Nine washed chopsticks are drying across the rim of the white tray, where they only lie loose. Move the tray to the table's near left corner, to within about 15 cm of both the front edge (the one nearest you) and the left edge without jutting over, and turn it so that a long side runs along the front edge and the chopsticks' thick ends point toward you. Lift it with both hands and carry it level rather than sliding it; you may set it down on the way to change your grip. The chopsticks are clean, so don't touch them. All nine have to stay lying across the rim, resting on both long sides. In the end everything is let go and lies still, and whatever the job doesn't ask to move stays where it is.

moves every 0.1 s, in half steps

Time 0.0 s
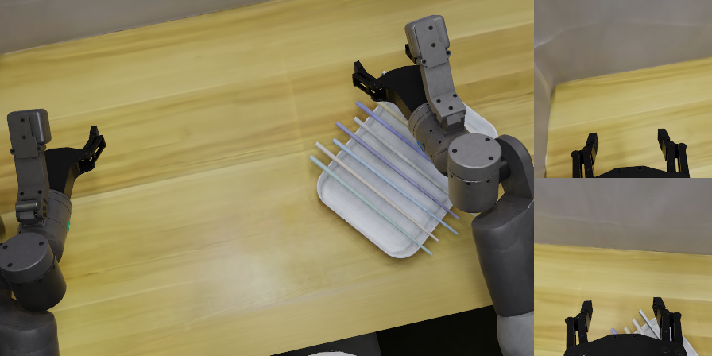C578 R542726347472557577594499534072e593716228 L430731320494559580600500508073e430718194

R502502500500498500460 L508502499498504502460
R506504499500496500460 L514504497498508504460
R512510499498494500460 L528506497495514508460
R516512497496492500478 L537506495493518511479
R520514498494492499490e553472509 L549508492493524513491e445474511
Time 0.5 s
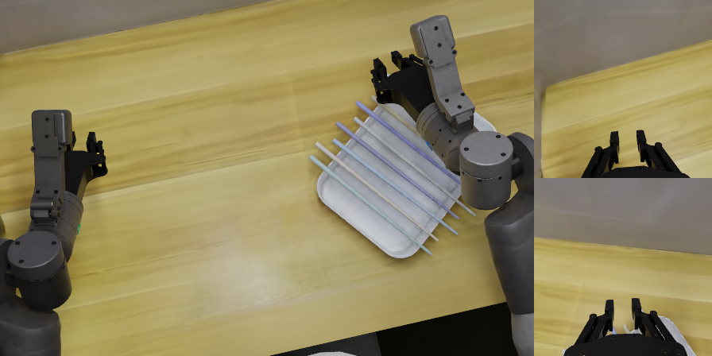C578 R543727346467558574592501539021e598713229 L436733319499562578600506497022e425716195

R524516498494490497500e559468511 L553508493491526515500e436468516
R530518501495488493500 L555510489488530517500
R528518499494488497500 L561506489490532517500
R528516499492490497500 L559508487490532517500
R528518499490492495500 L561508487488532517500
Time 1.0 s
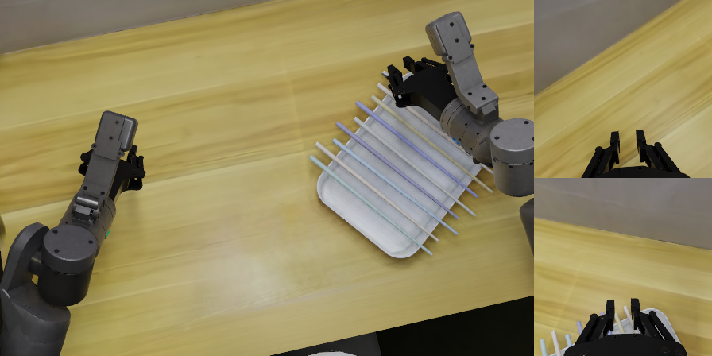C578 R549732345461564567587502549020e611706231 L451736316509571570594518469021e412709202

R528514501490492495500e546458520 L559508489488530519500
R528512501492490495500e550454521 L559506489490530517500e439442571
R530514501493490491500 L551508489490532519500
R524516496491490493500 L551506489488532519500
R524514498488492495500 L553506487488532517500e464428587
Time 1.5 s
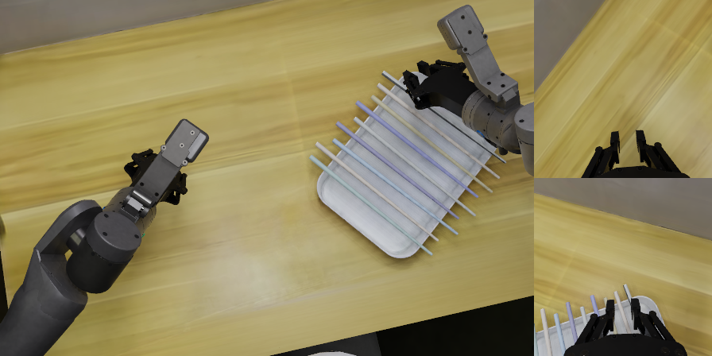C578 R555735345459570558583502556020e620696236 L468739311518580558578525442021e401696220

R526514500488492495500 L547506492490532519500
R526514500488492495500e534452527 L549506490490532517500
R526514500489492493500e534448527 L553506489491532515500
R530514501491492491500 L553506487491532515500
R526512498491492493500 L553508487491532515500e517434582
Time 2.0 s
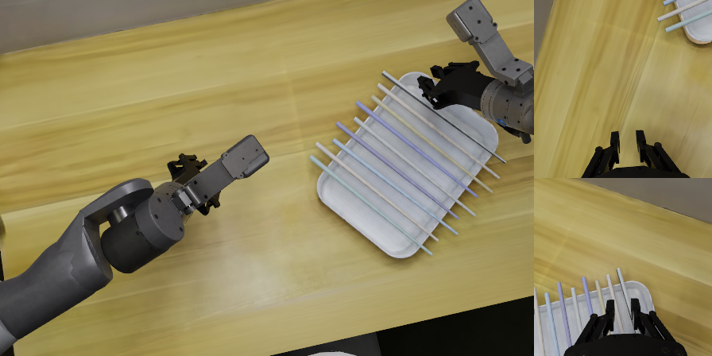C578 R561739344458578547578505562020e626686242 L481741307521587544554527420021e400681240

R526512500488494495500 L553508489491532515500
R526514500488494495500 L551506489491534513500
R528514501489494493500e516458528 L551508489491534511500
R528514501489494493500e514456527 L549508488491532511500e542426568
R528512501491492493500 L551510487493534511500e548420567
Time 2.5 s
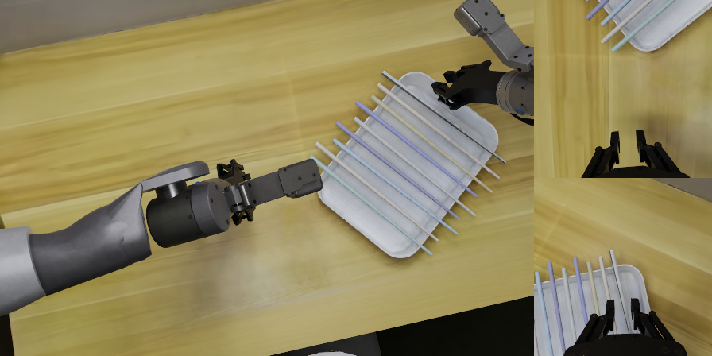C578 R568743343460584535575508566020e629678248 L496744302524593528525522406021e409666257

R526514500491492493500 L547510490495536512500
R528514501490494495500 L547512490493534507500
R528514501490494495500 L547512490493534507500
R528514501490494495500 L547514488493536505500e561446540
R526514500490494495500 L549514488494536503500e561452534
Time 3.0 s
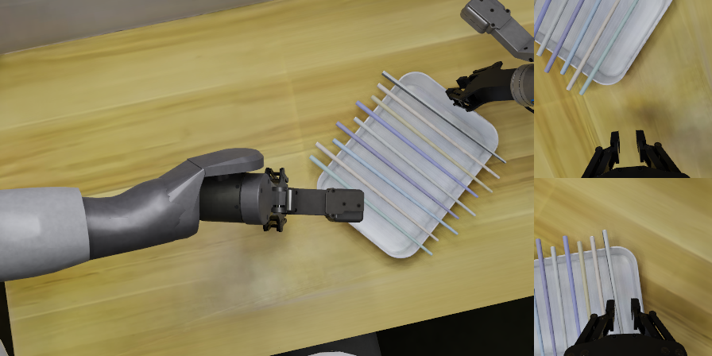C578 R574747342462589524571511570020e629674253 L510747297526596513492515402021e423653269

R526514502492494495500 L543514492496536504500
R526516500492492495500 L547516490496536500500
R526516500492492497500 L547518488496536498500
R526516500494494497500 L545520488496536496500
R514510501 L527512494498522498500
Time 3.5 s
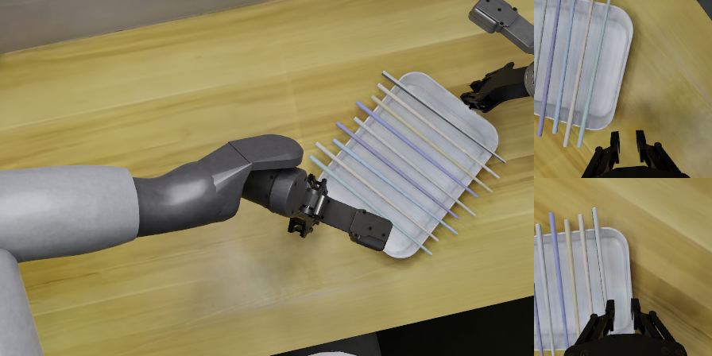C578 R580751341463591517567513573020e628673256 L521751294530595500462512408021e435649274

R510510499496496500500 L522512496500518498500
R512512499496494500500 L529514495500522496500e514522505
R514512501498496498500 L527514492498520496500e512528503
R510510499498496500500 L525510490497516494500
R508508499 L521508494499514494500
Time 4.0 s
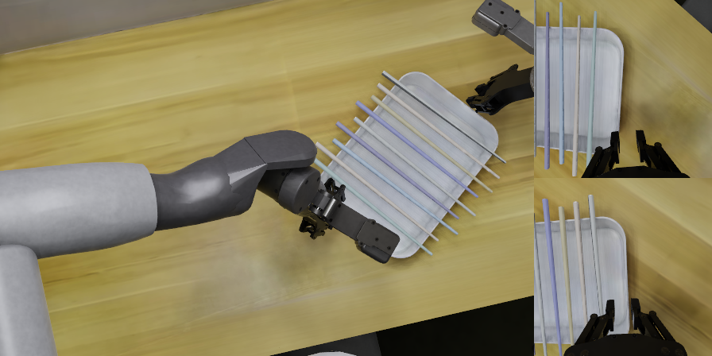C578 R584754341463592513564515576020e628673258 L528754292534594494446514417021e439653275

R508508501498498500500 L514508497498512496500
R506506499 L512510497498510496500
R502504500 L508506499500506498500e498522498
R504504498500498500500 L508506497500506498500e498524498
R506506499498496500500 L514506495498508496500
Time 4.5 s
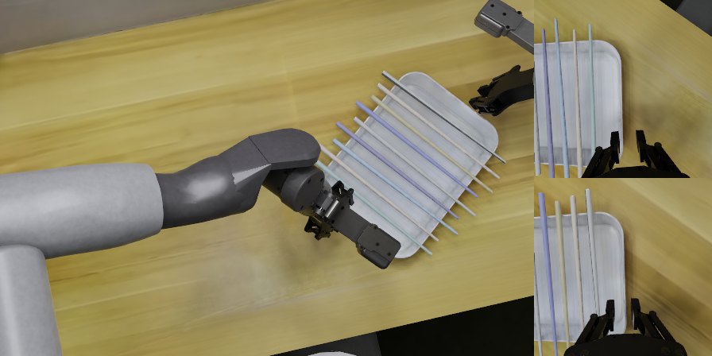C578 R585755341463592512563515576020e628673258 L530755291535593491441515421021e439656275

R506506499 L512506497500508496500
L506504499
hold
hold
hold
R500512498 L502514504
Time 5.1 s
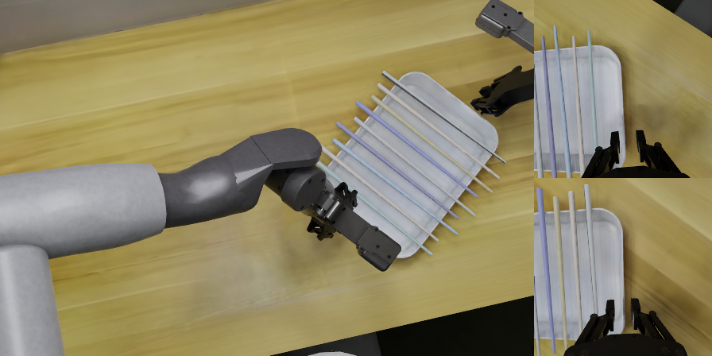C578 R586756341463592510562516577020e627674259 L532756291537592490438516423021e440657275

R502524498500502500500 L503526508500504500500
R505538494 L503536508
R501540492500504500500 L503536508
R501532492 L502528504e503538494
R501524494 L502522504e499540494
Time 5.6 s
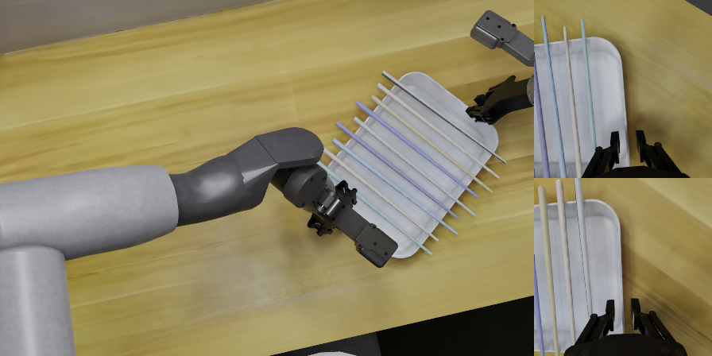C578 R586764340464592511563516576020e626677258 L532764293536593489436516425021e443663275

R500520498 L504520500
R498520498 L502518502
R500518496 L502516500
R500514496 L502512500
R500514496 L502510502e499524494
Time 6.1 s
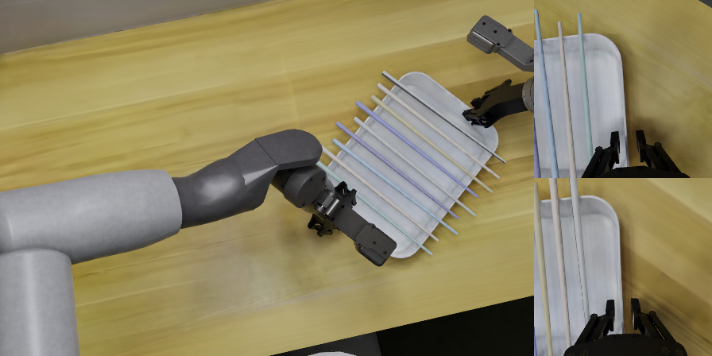C578 R585767339463592512563516576020e625678258 L533768293536593489437516424021e443667274

R500516498 L502512502e499530492
R500518496 L502514500
R502512496 L500508500
R502506498 L500502502
hold
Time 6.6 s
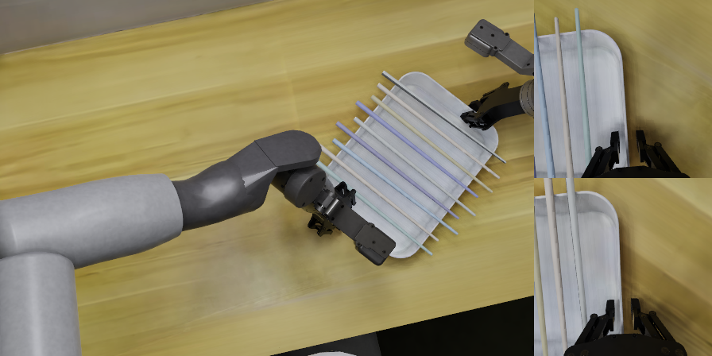C578 R585770339463592512564516576020e625679258 L533770294536592489437516424021e443671273

hold
hold
hold
R500500498500500500480 L502500500500502500479
R500500498500500500480 L502500500500502500479
R500500498500500500490 L500500500500500500490
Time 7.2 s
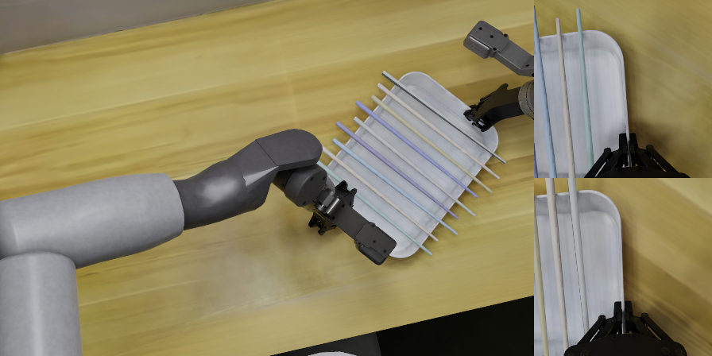C578 R585770339463592511563516576003e625680258 L533770294537592489437516424003e443671273

hold
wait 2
R502492502 L500492498
R502484502 L500484498
R502472502 L500472500e488502497
R502462502 L500464500e486500497
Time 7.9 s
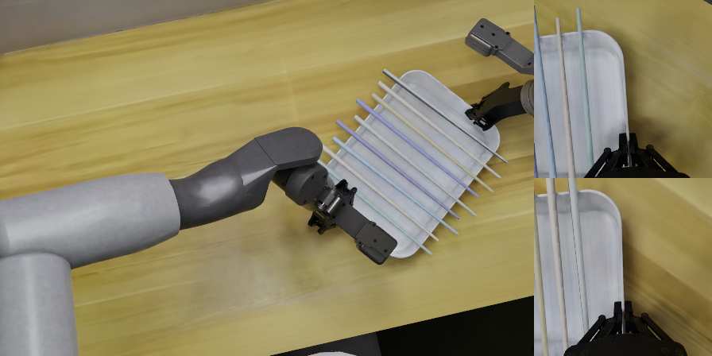C578 R585766338463592511563516576003e626678258 L533766294536593489436516424003e442670273

R502462504 L504464498
R502464504 L502466500
R502478504 L502480500
R502490504 L502492500
R500496504
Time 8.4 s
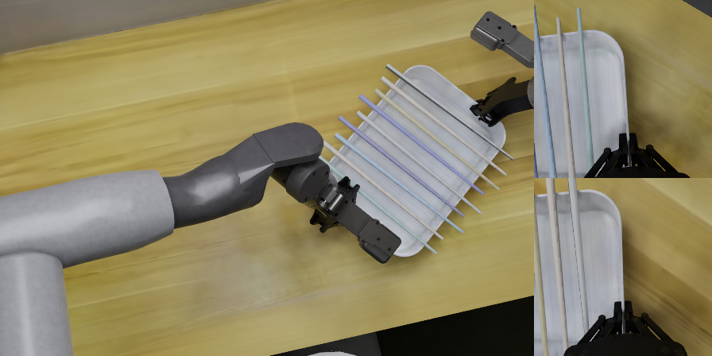C578 R585761338463592511563516576003e627676257 L533761294536593489437516424003e440669273

R500496504
R500496504
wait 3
R490498503500496500498 L493500493498498500498
R478500504500494500498 L487500491498494500498
R457500506500490500498 L475502484500490500498
R445500505500486498498 L468502479500486500498
R433500506500482500498 L462502474500484500498
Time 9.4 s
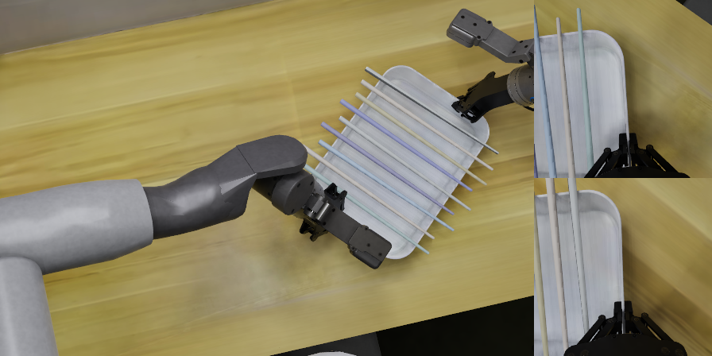C578 R576761340463593508557516581003e624678261 L528761291537592492443516419003e434669271

R427500507500480500498 L460502474500482500498
R437502506500484500498 L468502479500484500498
R439500507500484500498 L470502479500484500498e460518476
R433500504500482500498 L468500477500482500498e458520474
R427500505500482500498 L464502477500482500498
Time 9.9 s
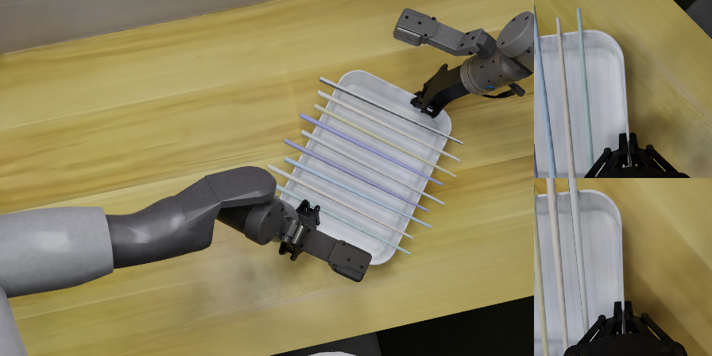C578 R559761341462592502543516589003e616682269 L519761285538592498457516411003e423672265

R427502503500482500498 L466502477500482500498
R427502503500482500498 L468502477500482500498
R427500503500480500498 L470502477498482500498
R426500501500480500498 L470502479498480500498
R424500501500480500498 L470502479500480500498
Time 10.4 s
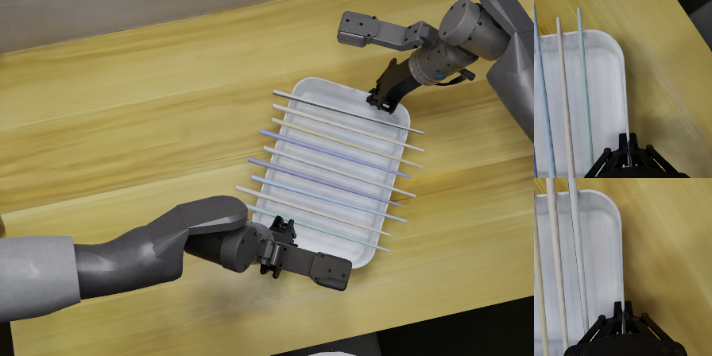C578 R541761342462592495528516595003e606684278 L511761280538593504473516405003e414675258

R426500499500480500498e456490540 L472502479500482500498
R426500499500480500498e456486540 L474502482500482500498
R426498499502478500498 L474500482500480498498
R426500497500480500498 L474500482500480498498
R426500495500480500498 L476502482500480500498
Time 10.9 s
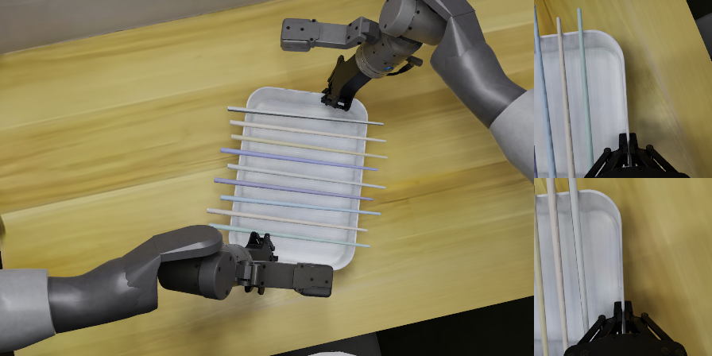C578 R522761342463592489510516598003e593683287 L504761275536592511490516402003e406679250

R426500495500480500498 L475502484500480500498
R426502493500480500498e439482533 L477502486500480500498
R426502493500480500498e435478532 L477502486500480500498
R428502494500478498498 L477504488500480498498
R438504492500482498498 L481504490500484498498
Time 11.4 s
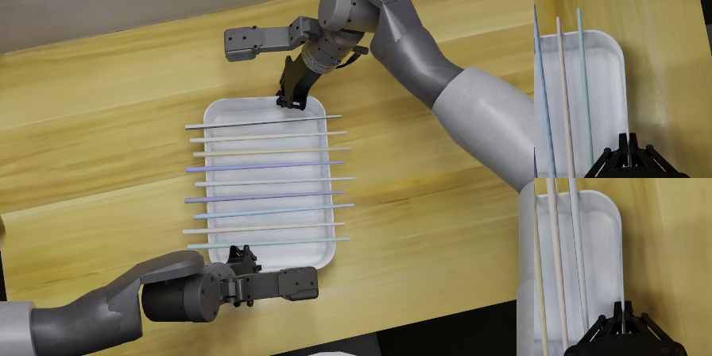C578 R504761341466592483493516599003e578680293 L498762272534592517507516402003e402683240

R443508491500484498498 L483508490500484500498e490506481
R445510491500484500498 L485510493500484500498e493504483
R459508492500488500498 L486508495500490502498
R468514493500490500498e457488506 L490512495500492500498
R470518493500492500498e457488506 L490518497500492500498
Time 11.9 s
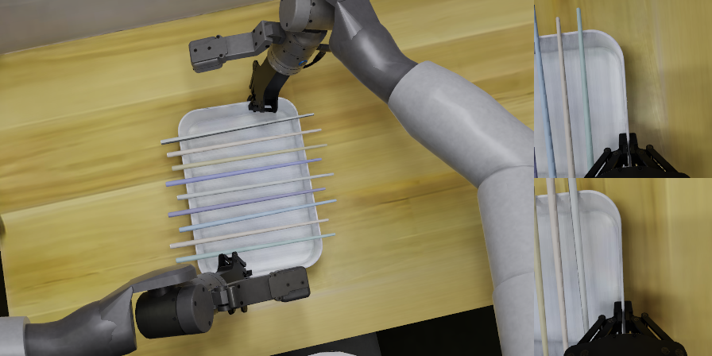C578 R493764339467592479483516597003e565679295 L494764270532592521517516403003e400685236

R476516496500492498498 L492516497500494500498
R482516496 L496516500
R488516497500496498498 L498518500500496500498e501494508
R490516495 L498518500e501494510
R494512495 L498512498
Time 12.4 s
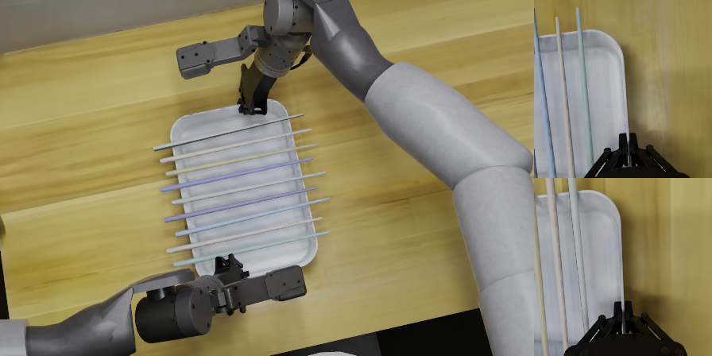C578 R490767339469593478480516597003e558678295 L494767270532592522521515403003e400685236

R496514496 L498512498
R498516496 L500516500
R498514496 L500514500
R498512496 L500512498e503492514
R498512496e492494501 L500512498e503490516
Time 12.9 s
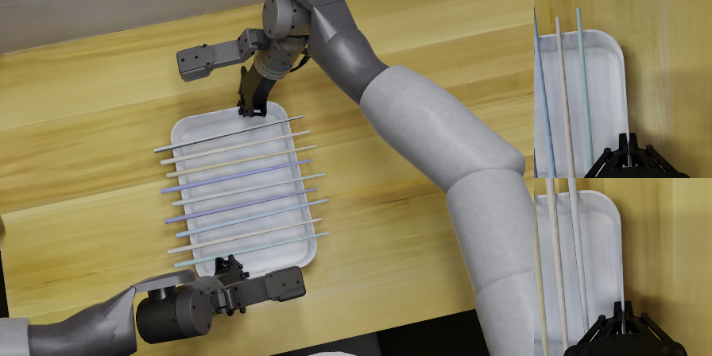C578 R490769339469593478480516597003e556679294 L493770270531592522521515403003e400685237

R498510496e496492504 L500508500
L502504502
hold
hold
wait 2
R500500500500498500516 L500502500502500500518
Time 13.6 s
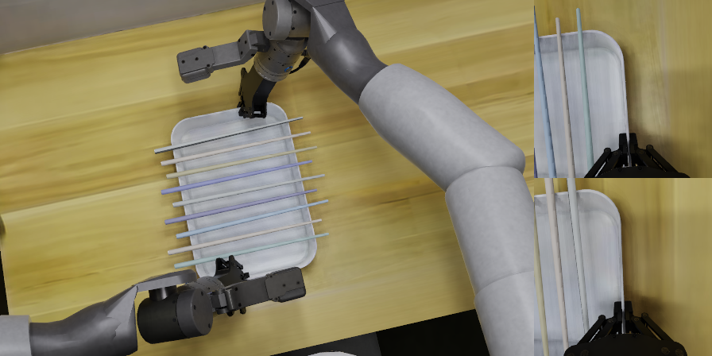C578 R490770339469593478480516597003e556678295 L494770270531592521521515403003e401684238

R500500500500498500516 L500500500502500500518
R502500500500500500512 L498500498500500500514
R502500500
R502490502 L500488500
R502478502 L498478498e497482512
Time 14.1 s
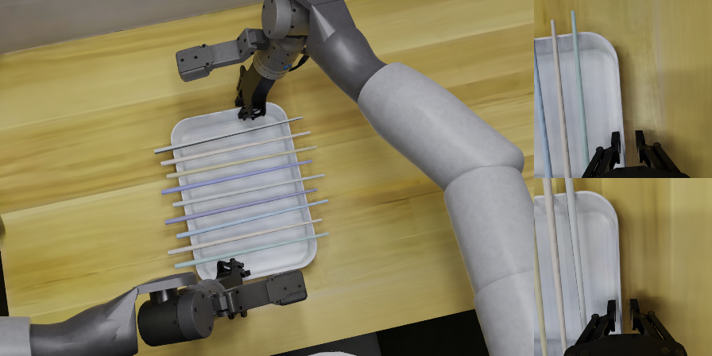C578 R489769340469593479479515597017e556677295 L494769268532592521521514403019e400684238

R500460504 L498460498e493476511
R499450506 L498448502
R506442499497500508500 L493440509501500494500
R515440491497502516500 L486438519499498488500
R530448477496504524500e608480506 L470446539496498480500
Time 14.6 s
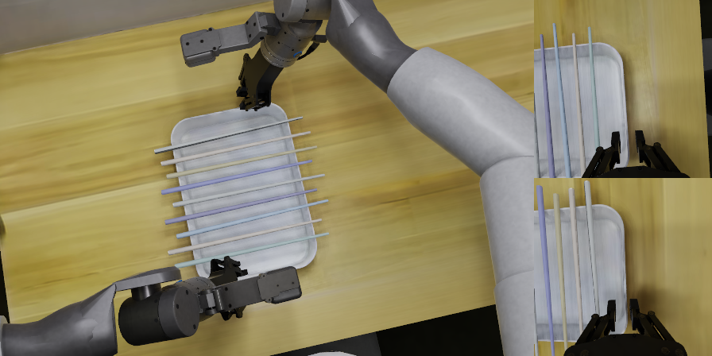C578 R490758340465591478479515597017e565673297 L493758268536591519521512403019e396677237

R533454465493504530500e621486493 L465452551493498471500e456422458
R549478452493504528500 L449474572492494473500e465442461
R543492442495506530500 L449492576492494475500
R533502449494504520500 L459502559495494484500
R527500448495504516500 L465500559495494486500
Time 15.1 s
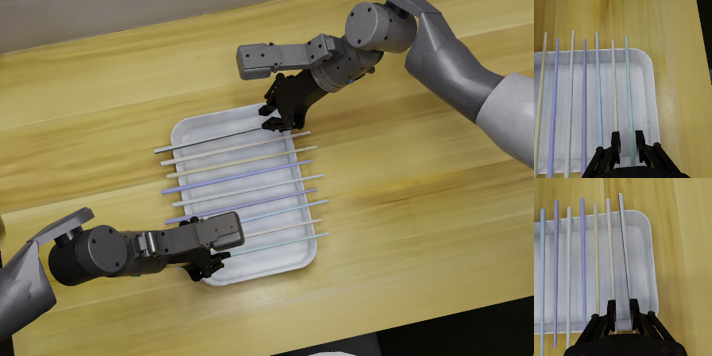C578 R499751329441578478481513597017e593674291 L486751281559580511523496403019e390665230

R524496440496504520500 L470496566492494481500
R527500446497504516500 L470498564495494486500
R523502442497504512500 L474500564495494490500
R520498432499504512500 L478498570491494489500
R519500442499502508500 L481500558495496491500
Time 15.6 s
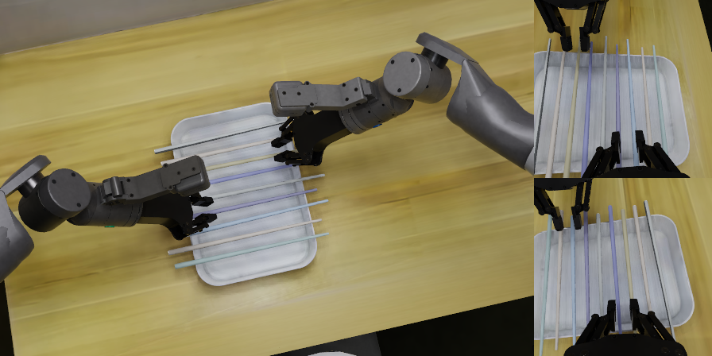C578 R504751316431570481483511598017e608676281 L481751296569572507525485404019e392666234

R513500441500502504500 L484500561496496496500
R510498431504502502500 L488500567494496499500
R511502441 L491498559e521516530
R508504438503500494500 L495500560498498504500e525514534
R504506430507502491500 L498506564493500507500
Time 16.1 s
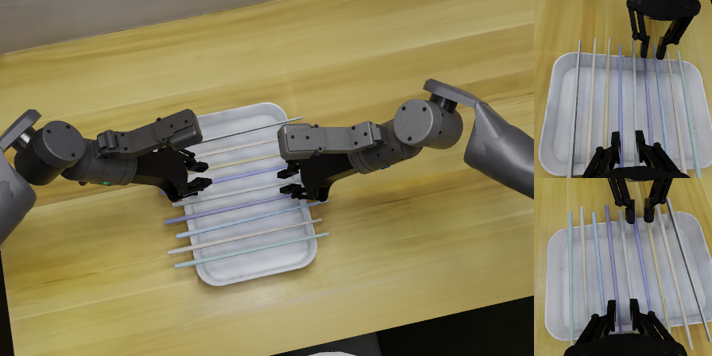C578 R506750303431571486486506599017e616674275 L479751309569572504526480405019e398669243

R502502434505498494500 L499502556495500508500
R500506434507498491500 L499500560499500514500
R498510430511498485500e510510483 L500506566496502520500
R494506429507496487500e505512486 L507502559499504516500
R490506435509498485500 L507506559498506522500
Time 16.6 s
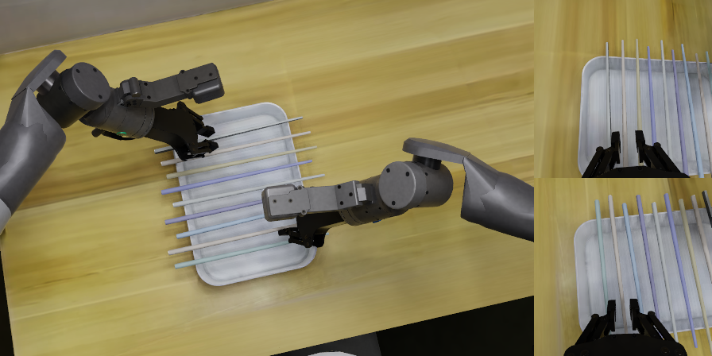C578 R506752288440580494486498599017e619675271 L481753323559581499525480405019e410668258

R488508435514496481500 L505512559497506528500
R486506430509494485500 L511504553500506522500
R489506445507494487500 L504506543498506520500
R490508455507496487500 L501508538498506520500
R489506461507496491500 L505504533500504518500
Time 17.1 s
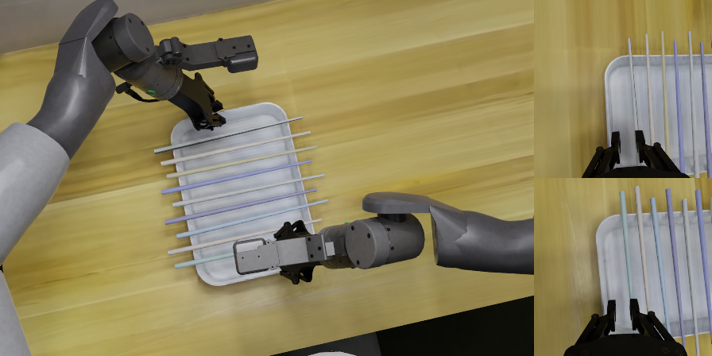C578 R503754277452588502483489598017e614680274 L484755333543590493523482404019e427665269

R491506463505496492500 L502504526501502516500
R497504472503496494500 L500502520501502510500
R496504478503496494500 L498502518501502508500
R498506482503498494500 L497504516501502510500
R494504477503498494500 L501502516501502510500
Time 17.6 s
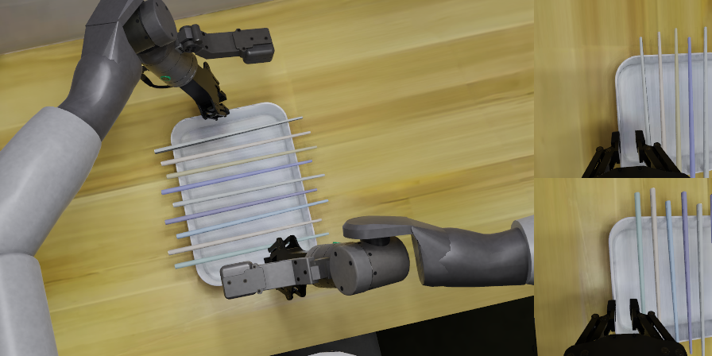C578 R502755273456590505481486597017e610684275 L484756337535593492522483404019e436665273

R496504478503498494500 L501502516499502510500
R496504476503498494500e479506514 L498502518499502510500
R499504484e487496515 L499502512501502506500
R499500492 L495502506
L494502503
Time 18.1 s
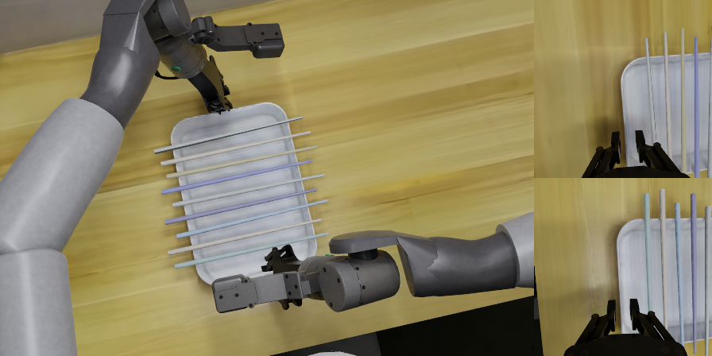C578 R501756270460591507480484597017e606686277 L486756339530595490520484403019e443665275

R503500494 L494502501
R502500496 L494502503
R502500496 L494502503
R502500496 L496502502
hold
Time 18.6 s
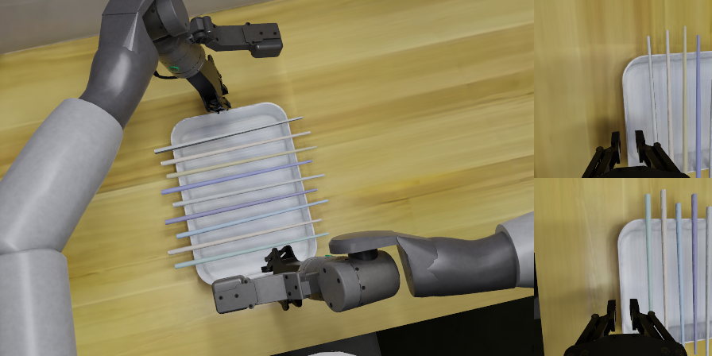C578 R501756269460591506479484597017e606686277 L485756340530595491521484403019e443665275

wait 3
R502514500 L500512500
R502526502 L502524498
R501538506 L504536496
R499538506 L504538496
R500528502e493494509 L502528496
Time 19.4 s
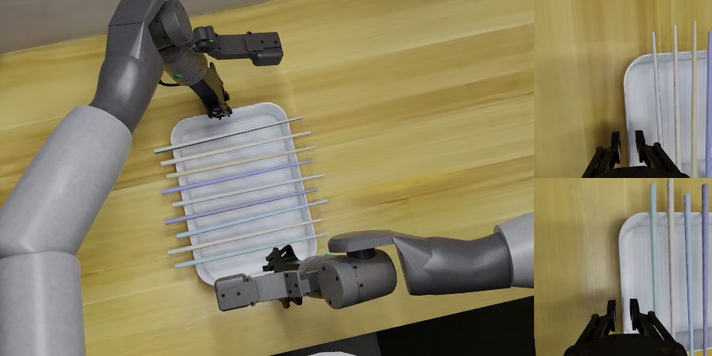C578 R501763270460591506479485597017e605686277 L485763339530595491521484403019e446669274

R500524502e493492511 L500522498
R497520508 L500520500
R497518508 L502520498
R495516506 L502516498
R498512504 L500510498
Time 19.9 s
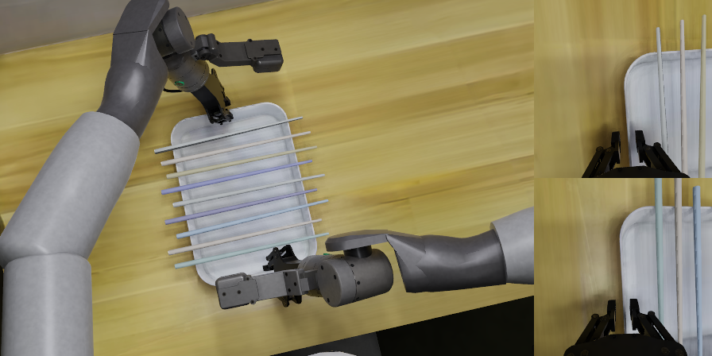C578 R501767271460591506479484597017e604686278 L485767338530595491521484403019e448672274

R498512502 L500510498
R498514502e493494509 L500512498
R498514502e491494511 L500516498
R497508506 L502510500
R495502506
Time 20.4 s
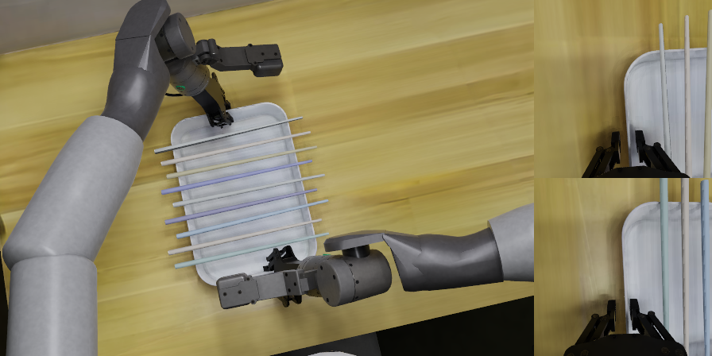C578 R501770271460592506479485597017e603685279 L485770338529595491521484403019e449674273

R496500504
R496498504
R498498502
R498498502
R498500502
R498500504500500500482 L500500498500500500481
R498500504500500500482 L500500498500500500481
R500500502500500500492 L500498498500500500490
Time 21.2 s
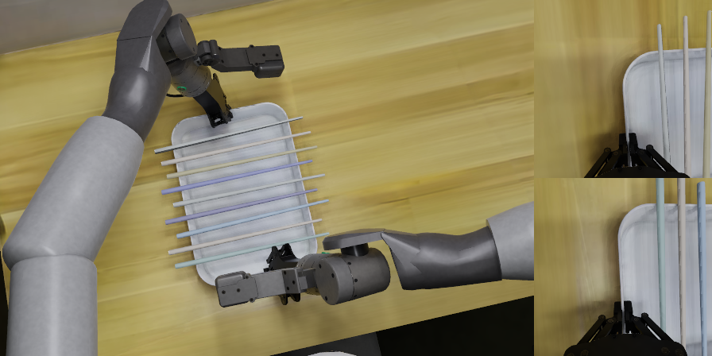C578 R501770272460591506479484597003e603685280 L486771337529595491520484403003e449674273

hold
hold
hold
R500492500 L500490502
R500484500 L500484502
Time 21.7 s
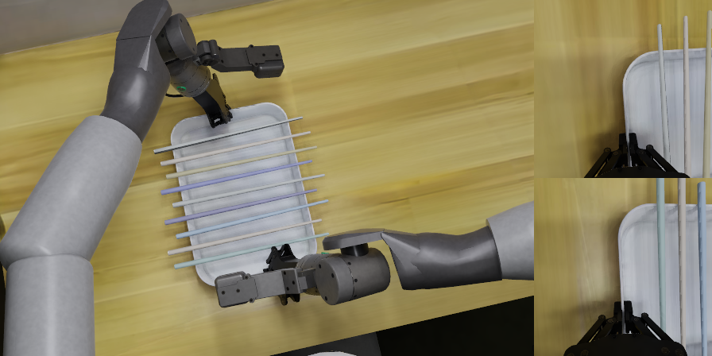C578 R501769271460591506479484597003e603685280 L486770337529595491520484403003e447673273

R500472500 L500472502
R500466500e503478512 L500464502
R500464502e503476514 L500462504
R502468502 L500466504
R502482500 L500480502
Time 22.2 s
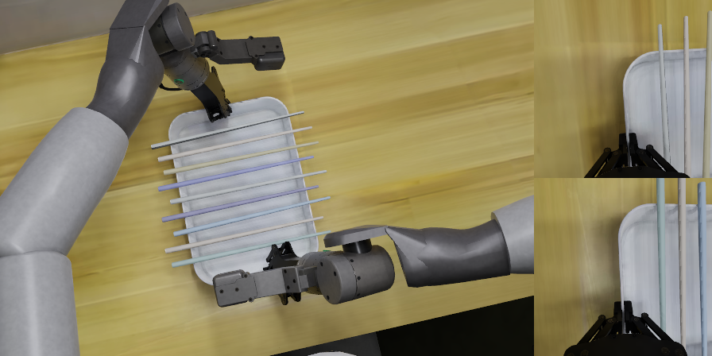C578 R501762271460591506479485597003e603681282 L486763337529595491520484403003e443668274

R500492500 L498492502
hold
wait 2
R502500498500496500498 L492500497500496500498
R502500498500492500498 L484500495500492500498
R502500496500486500498 L471500489500486500498
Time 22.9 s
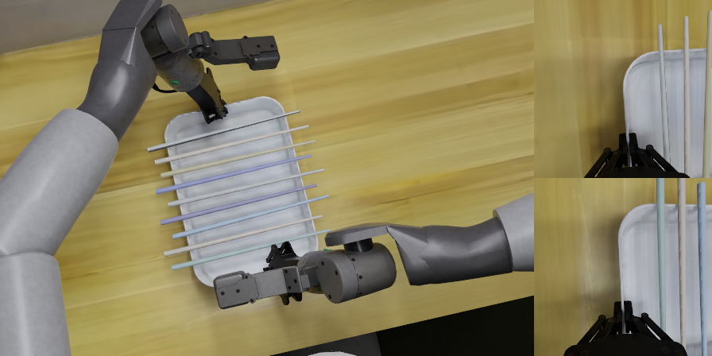C578 R501761271460591505475484596003e603679283 L483762336530595492524484404003e438667273

R502500496500482500498 L461498484500482500498
R502500496500476500498 L448498477500476500498
R504502496500472500498e487452529 L440498473502472500498
R504502498500470500498e485452529 L437498468502470500498
R506500501500468498498 L439500466500470498498
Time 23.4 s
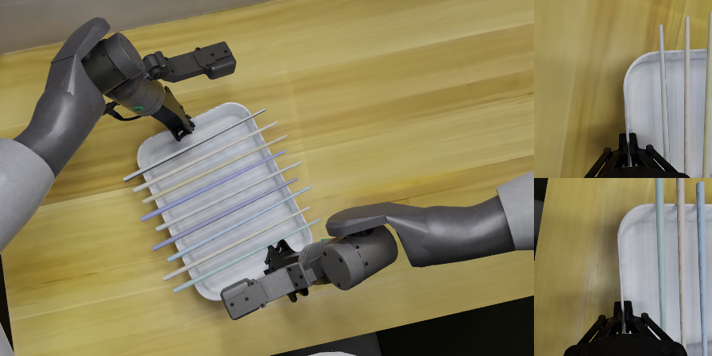C578 R501761271459591495454484588003e601670289 L469761330531595499547484413003e419666265

R504500498500478498498 L460500476500482498498
R502502500500478500498 L460500474500480500498
R504504500500470500498 L449502465500472500498
R504502502500478498498 L458502472500480500498
R502502504500478498498 L460500472500480500498
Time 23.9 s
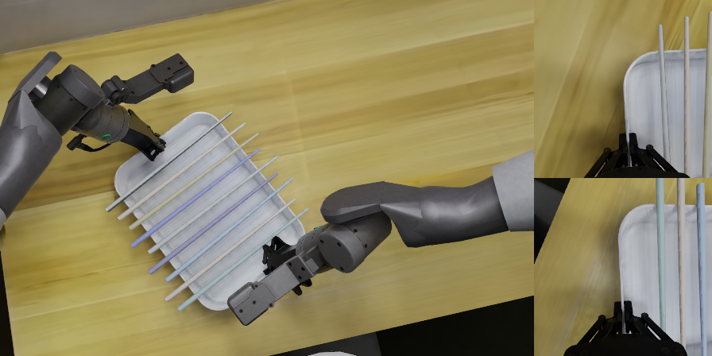C578 R501761271461591487437484576003e598664292 L458761323531595505563484424003e406668254

R503504506500472498498 L451500463502472500498
R502502504500480500498 L461502470500480500498
R501502506500478498498 L464502471500480500498
R501502510500470498498 L453502462500472500498
R499500506500478500498 L463502469500480500498
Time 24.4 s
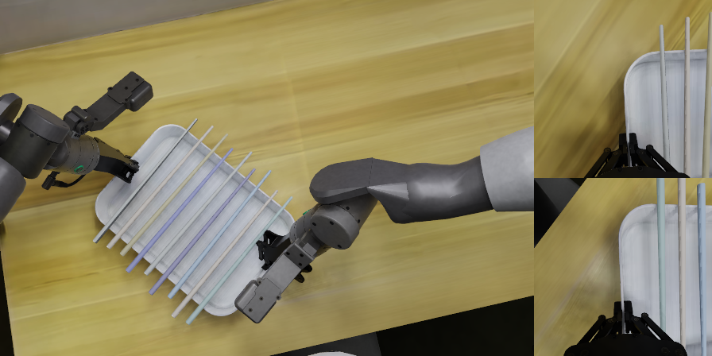C578 R501761273464591479423484561003e593660295 L447761314529595512578484439003e396670240

R499502510500480498498 L467502469502480500498
R499504512500470498498 L456502458500472500498
R497502510500478500498 L465502467498480500498e478488460
R497502512500480498498 L469502467500480502498e479482462
R494504518500470498498 L458500456502472502498
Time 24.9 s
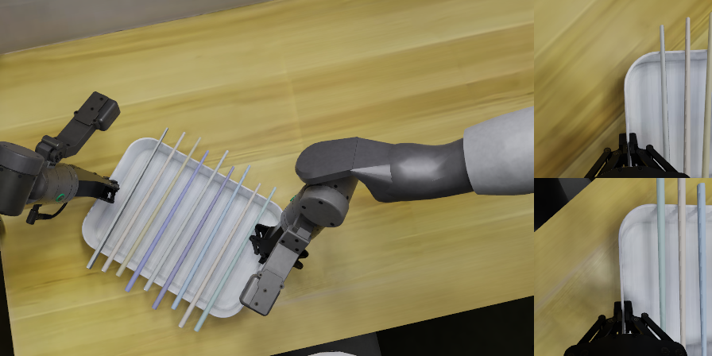C578 R499761276469591472412484544003e587658298 L439761305526595517589484457003e390669228

R488502521500464498498e463502511 L451500445502466500498
R488502523500466498498e461504511 L455502444500466500498
R484502521500466500498 L457502444500468502498
R484504523502466498498 L459502444500468502498
R482502526502464498498 L461500442500466502498
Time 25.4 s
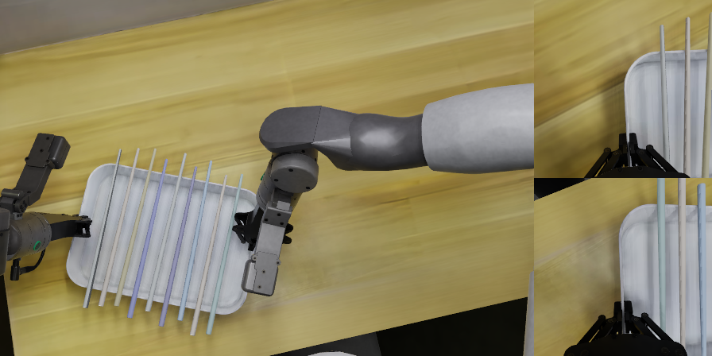C578 R495761281479591464402484515003e576658300 L429761291520595524598484485003e385665211

R480502526502464498498 L463500442500466502498
R478504526500466498498 L469504445500468502498
R478506524500468498498 L473506447500470500498
R480510518502474498498 L476510454500474500498
R483514514502476498498 L482514458500478502498
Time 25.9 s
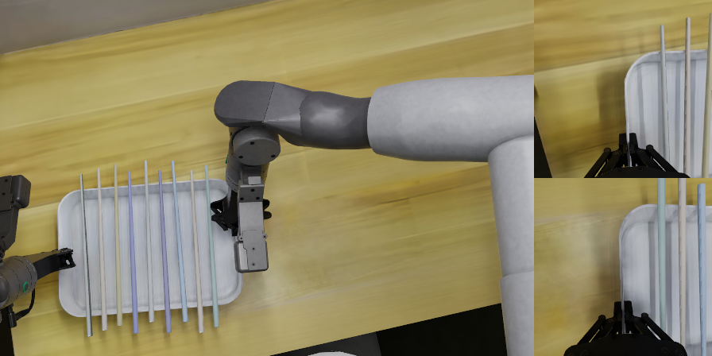C578 R488762287489591461402484489003e562660301 L422762278512595529598484512003e384659198

R487522513500480498498 L487520467500482502498
R491524509500486498498 L490524473498486502498
R500518504500492498498e488524495 L495518484498492500498
R502516502e496524496 L497516490
R502518502500496500498 L497516492500496500498
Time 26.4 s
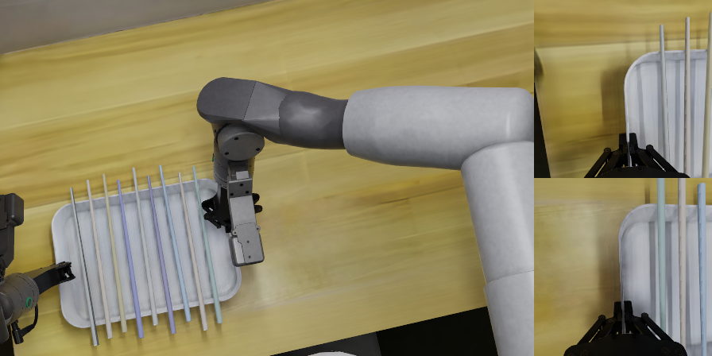C578 R486766288493591460403484481003e557664299 L421766274510595530597484520003e384658196

R502518502 L497518494
R504516502 L496518496
R504516500 L496518498
R504514500 L496514498
R504512500 L496512498
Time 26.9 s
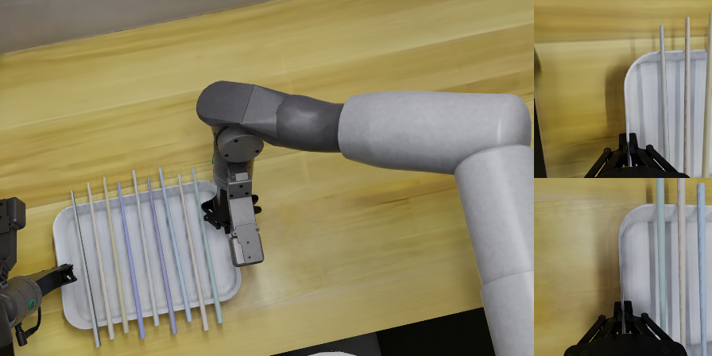C578 R486769288493591460403484480003e555667299 L420769273509595530597484521003e384659197

R506512503 L498512498
R506508503e502516496 L498510498
R506504503e502514496 L498506498
R506504501 L498504500
R506504501 L498504500
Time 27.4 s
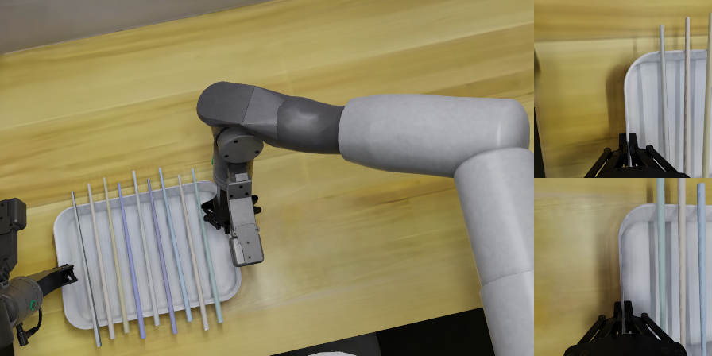C578 R486770288493591460403483480003e556668298 L420770273509595530597484521003e384659197

R506504503 L498504500
R506502503
R504502502
R504502502
R504502500
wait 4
R502500500500498498514 L498502500500500500514
R502500500500498498514 L500500500500500500514
R498500500500500500510 L500500500498500502511
R494498497 L508498501
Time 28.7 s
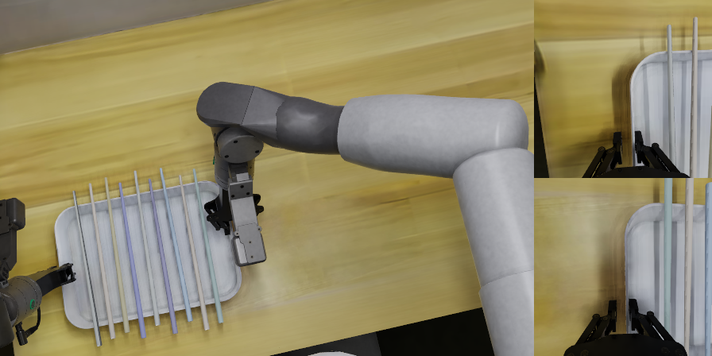C578 R487770289495592460403485478015e556668298 L419771273508595529597486521015e384659198

R496488498 L508486501
R500476500 L506474503
R504458504 L504458502498502496500
R503448506 L502446500496502496500
R505440507 L498438502490502495500
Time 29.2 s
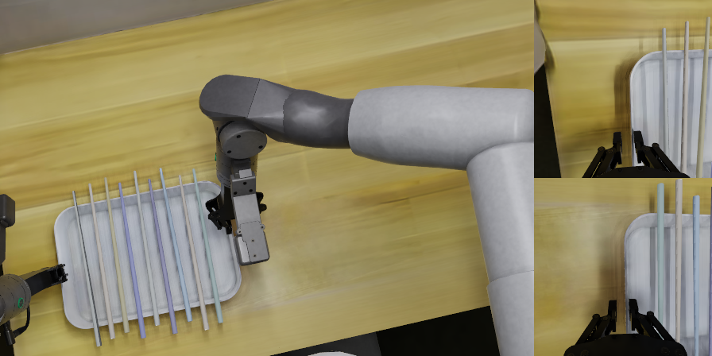C578 R488763288495591459403485479015e559664300 L418763272509596525596485522015e384657196

R507438507 L500436502482504494500
R505446507 L497442508480506494500
R504454504 L497450512480506494500
R502472502 L501472512488504495500
R500488504 L505488512
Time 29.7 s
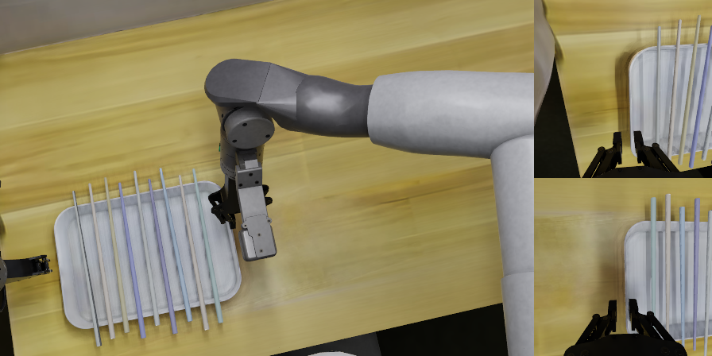C578 R490753289495591460404485479015e563658301 L416753272513599509597485522015e384657198

R498496502 L508496503
R498496502 L510496501
R498496502 L510496501
R498496502 L510496501
R498498500 L508496501
L506498501
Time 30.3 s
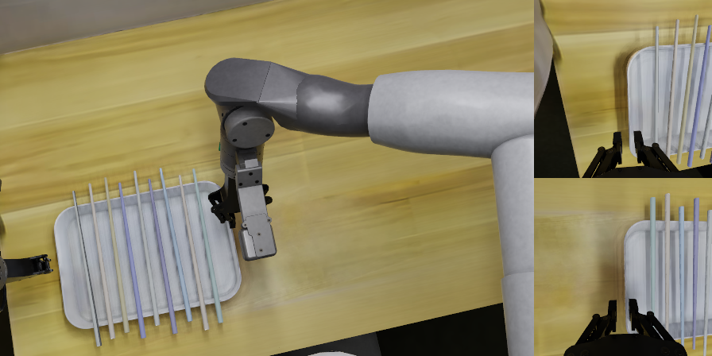C578 R490753289494591460404485479015e563658301 L417753272514599509597485521015e384657198

L504498500
hold
hold
hold
hold
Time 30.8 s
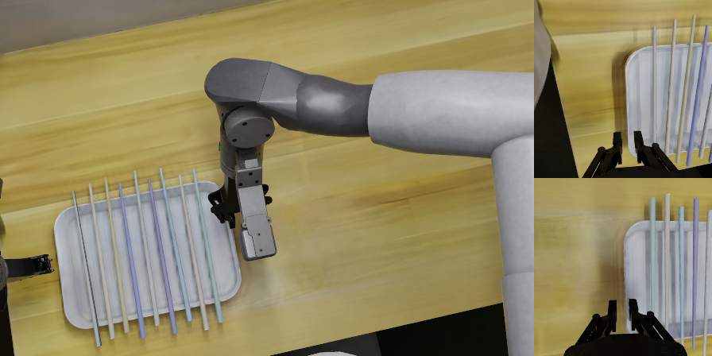C578 R490752289494591460404485479015e563658301 L417753272514599509597484521015e384657198

hold
hold
hold
hold
hold
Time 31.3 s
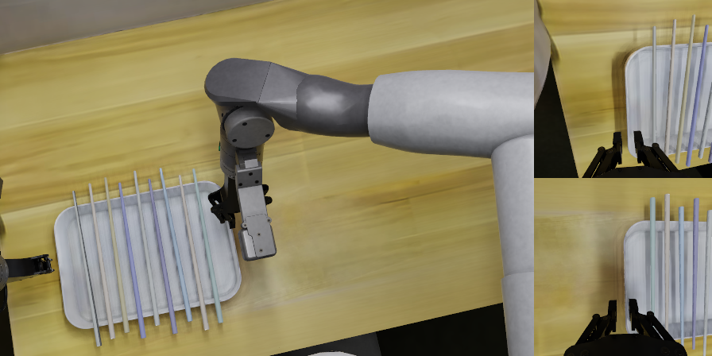C578 R490752289494591460404485479015e563658301 L417753272514599509597484521015e384657198

hold
hold
hold
hold
hold
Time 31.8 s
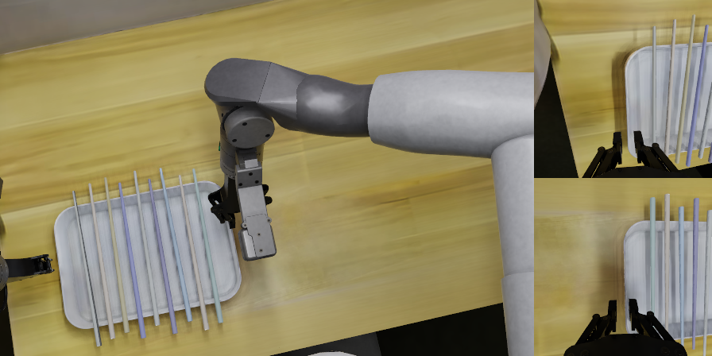C578 R490752289494591460404485479015e563658301 L417753272514599509597484521015e384657198

done
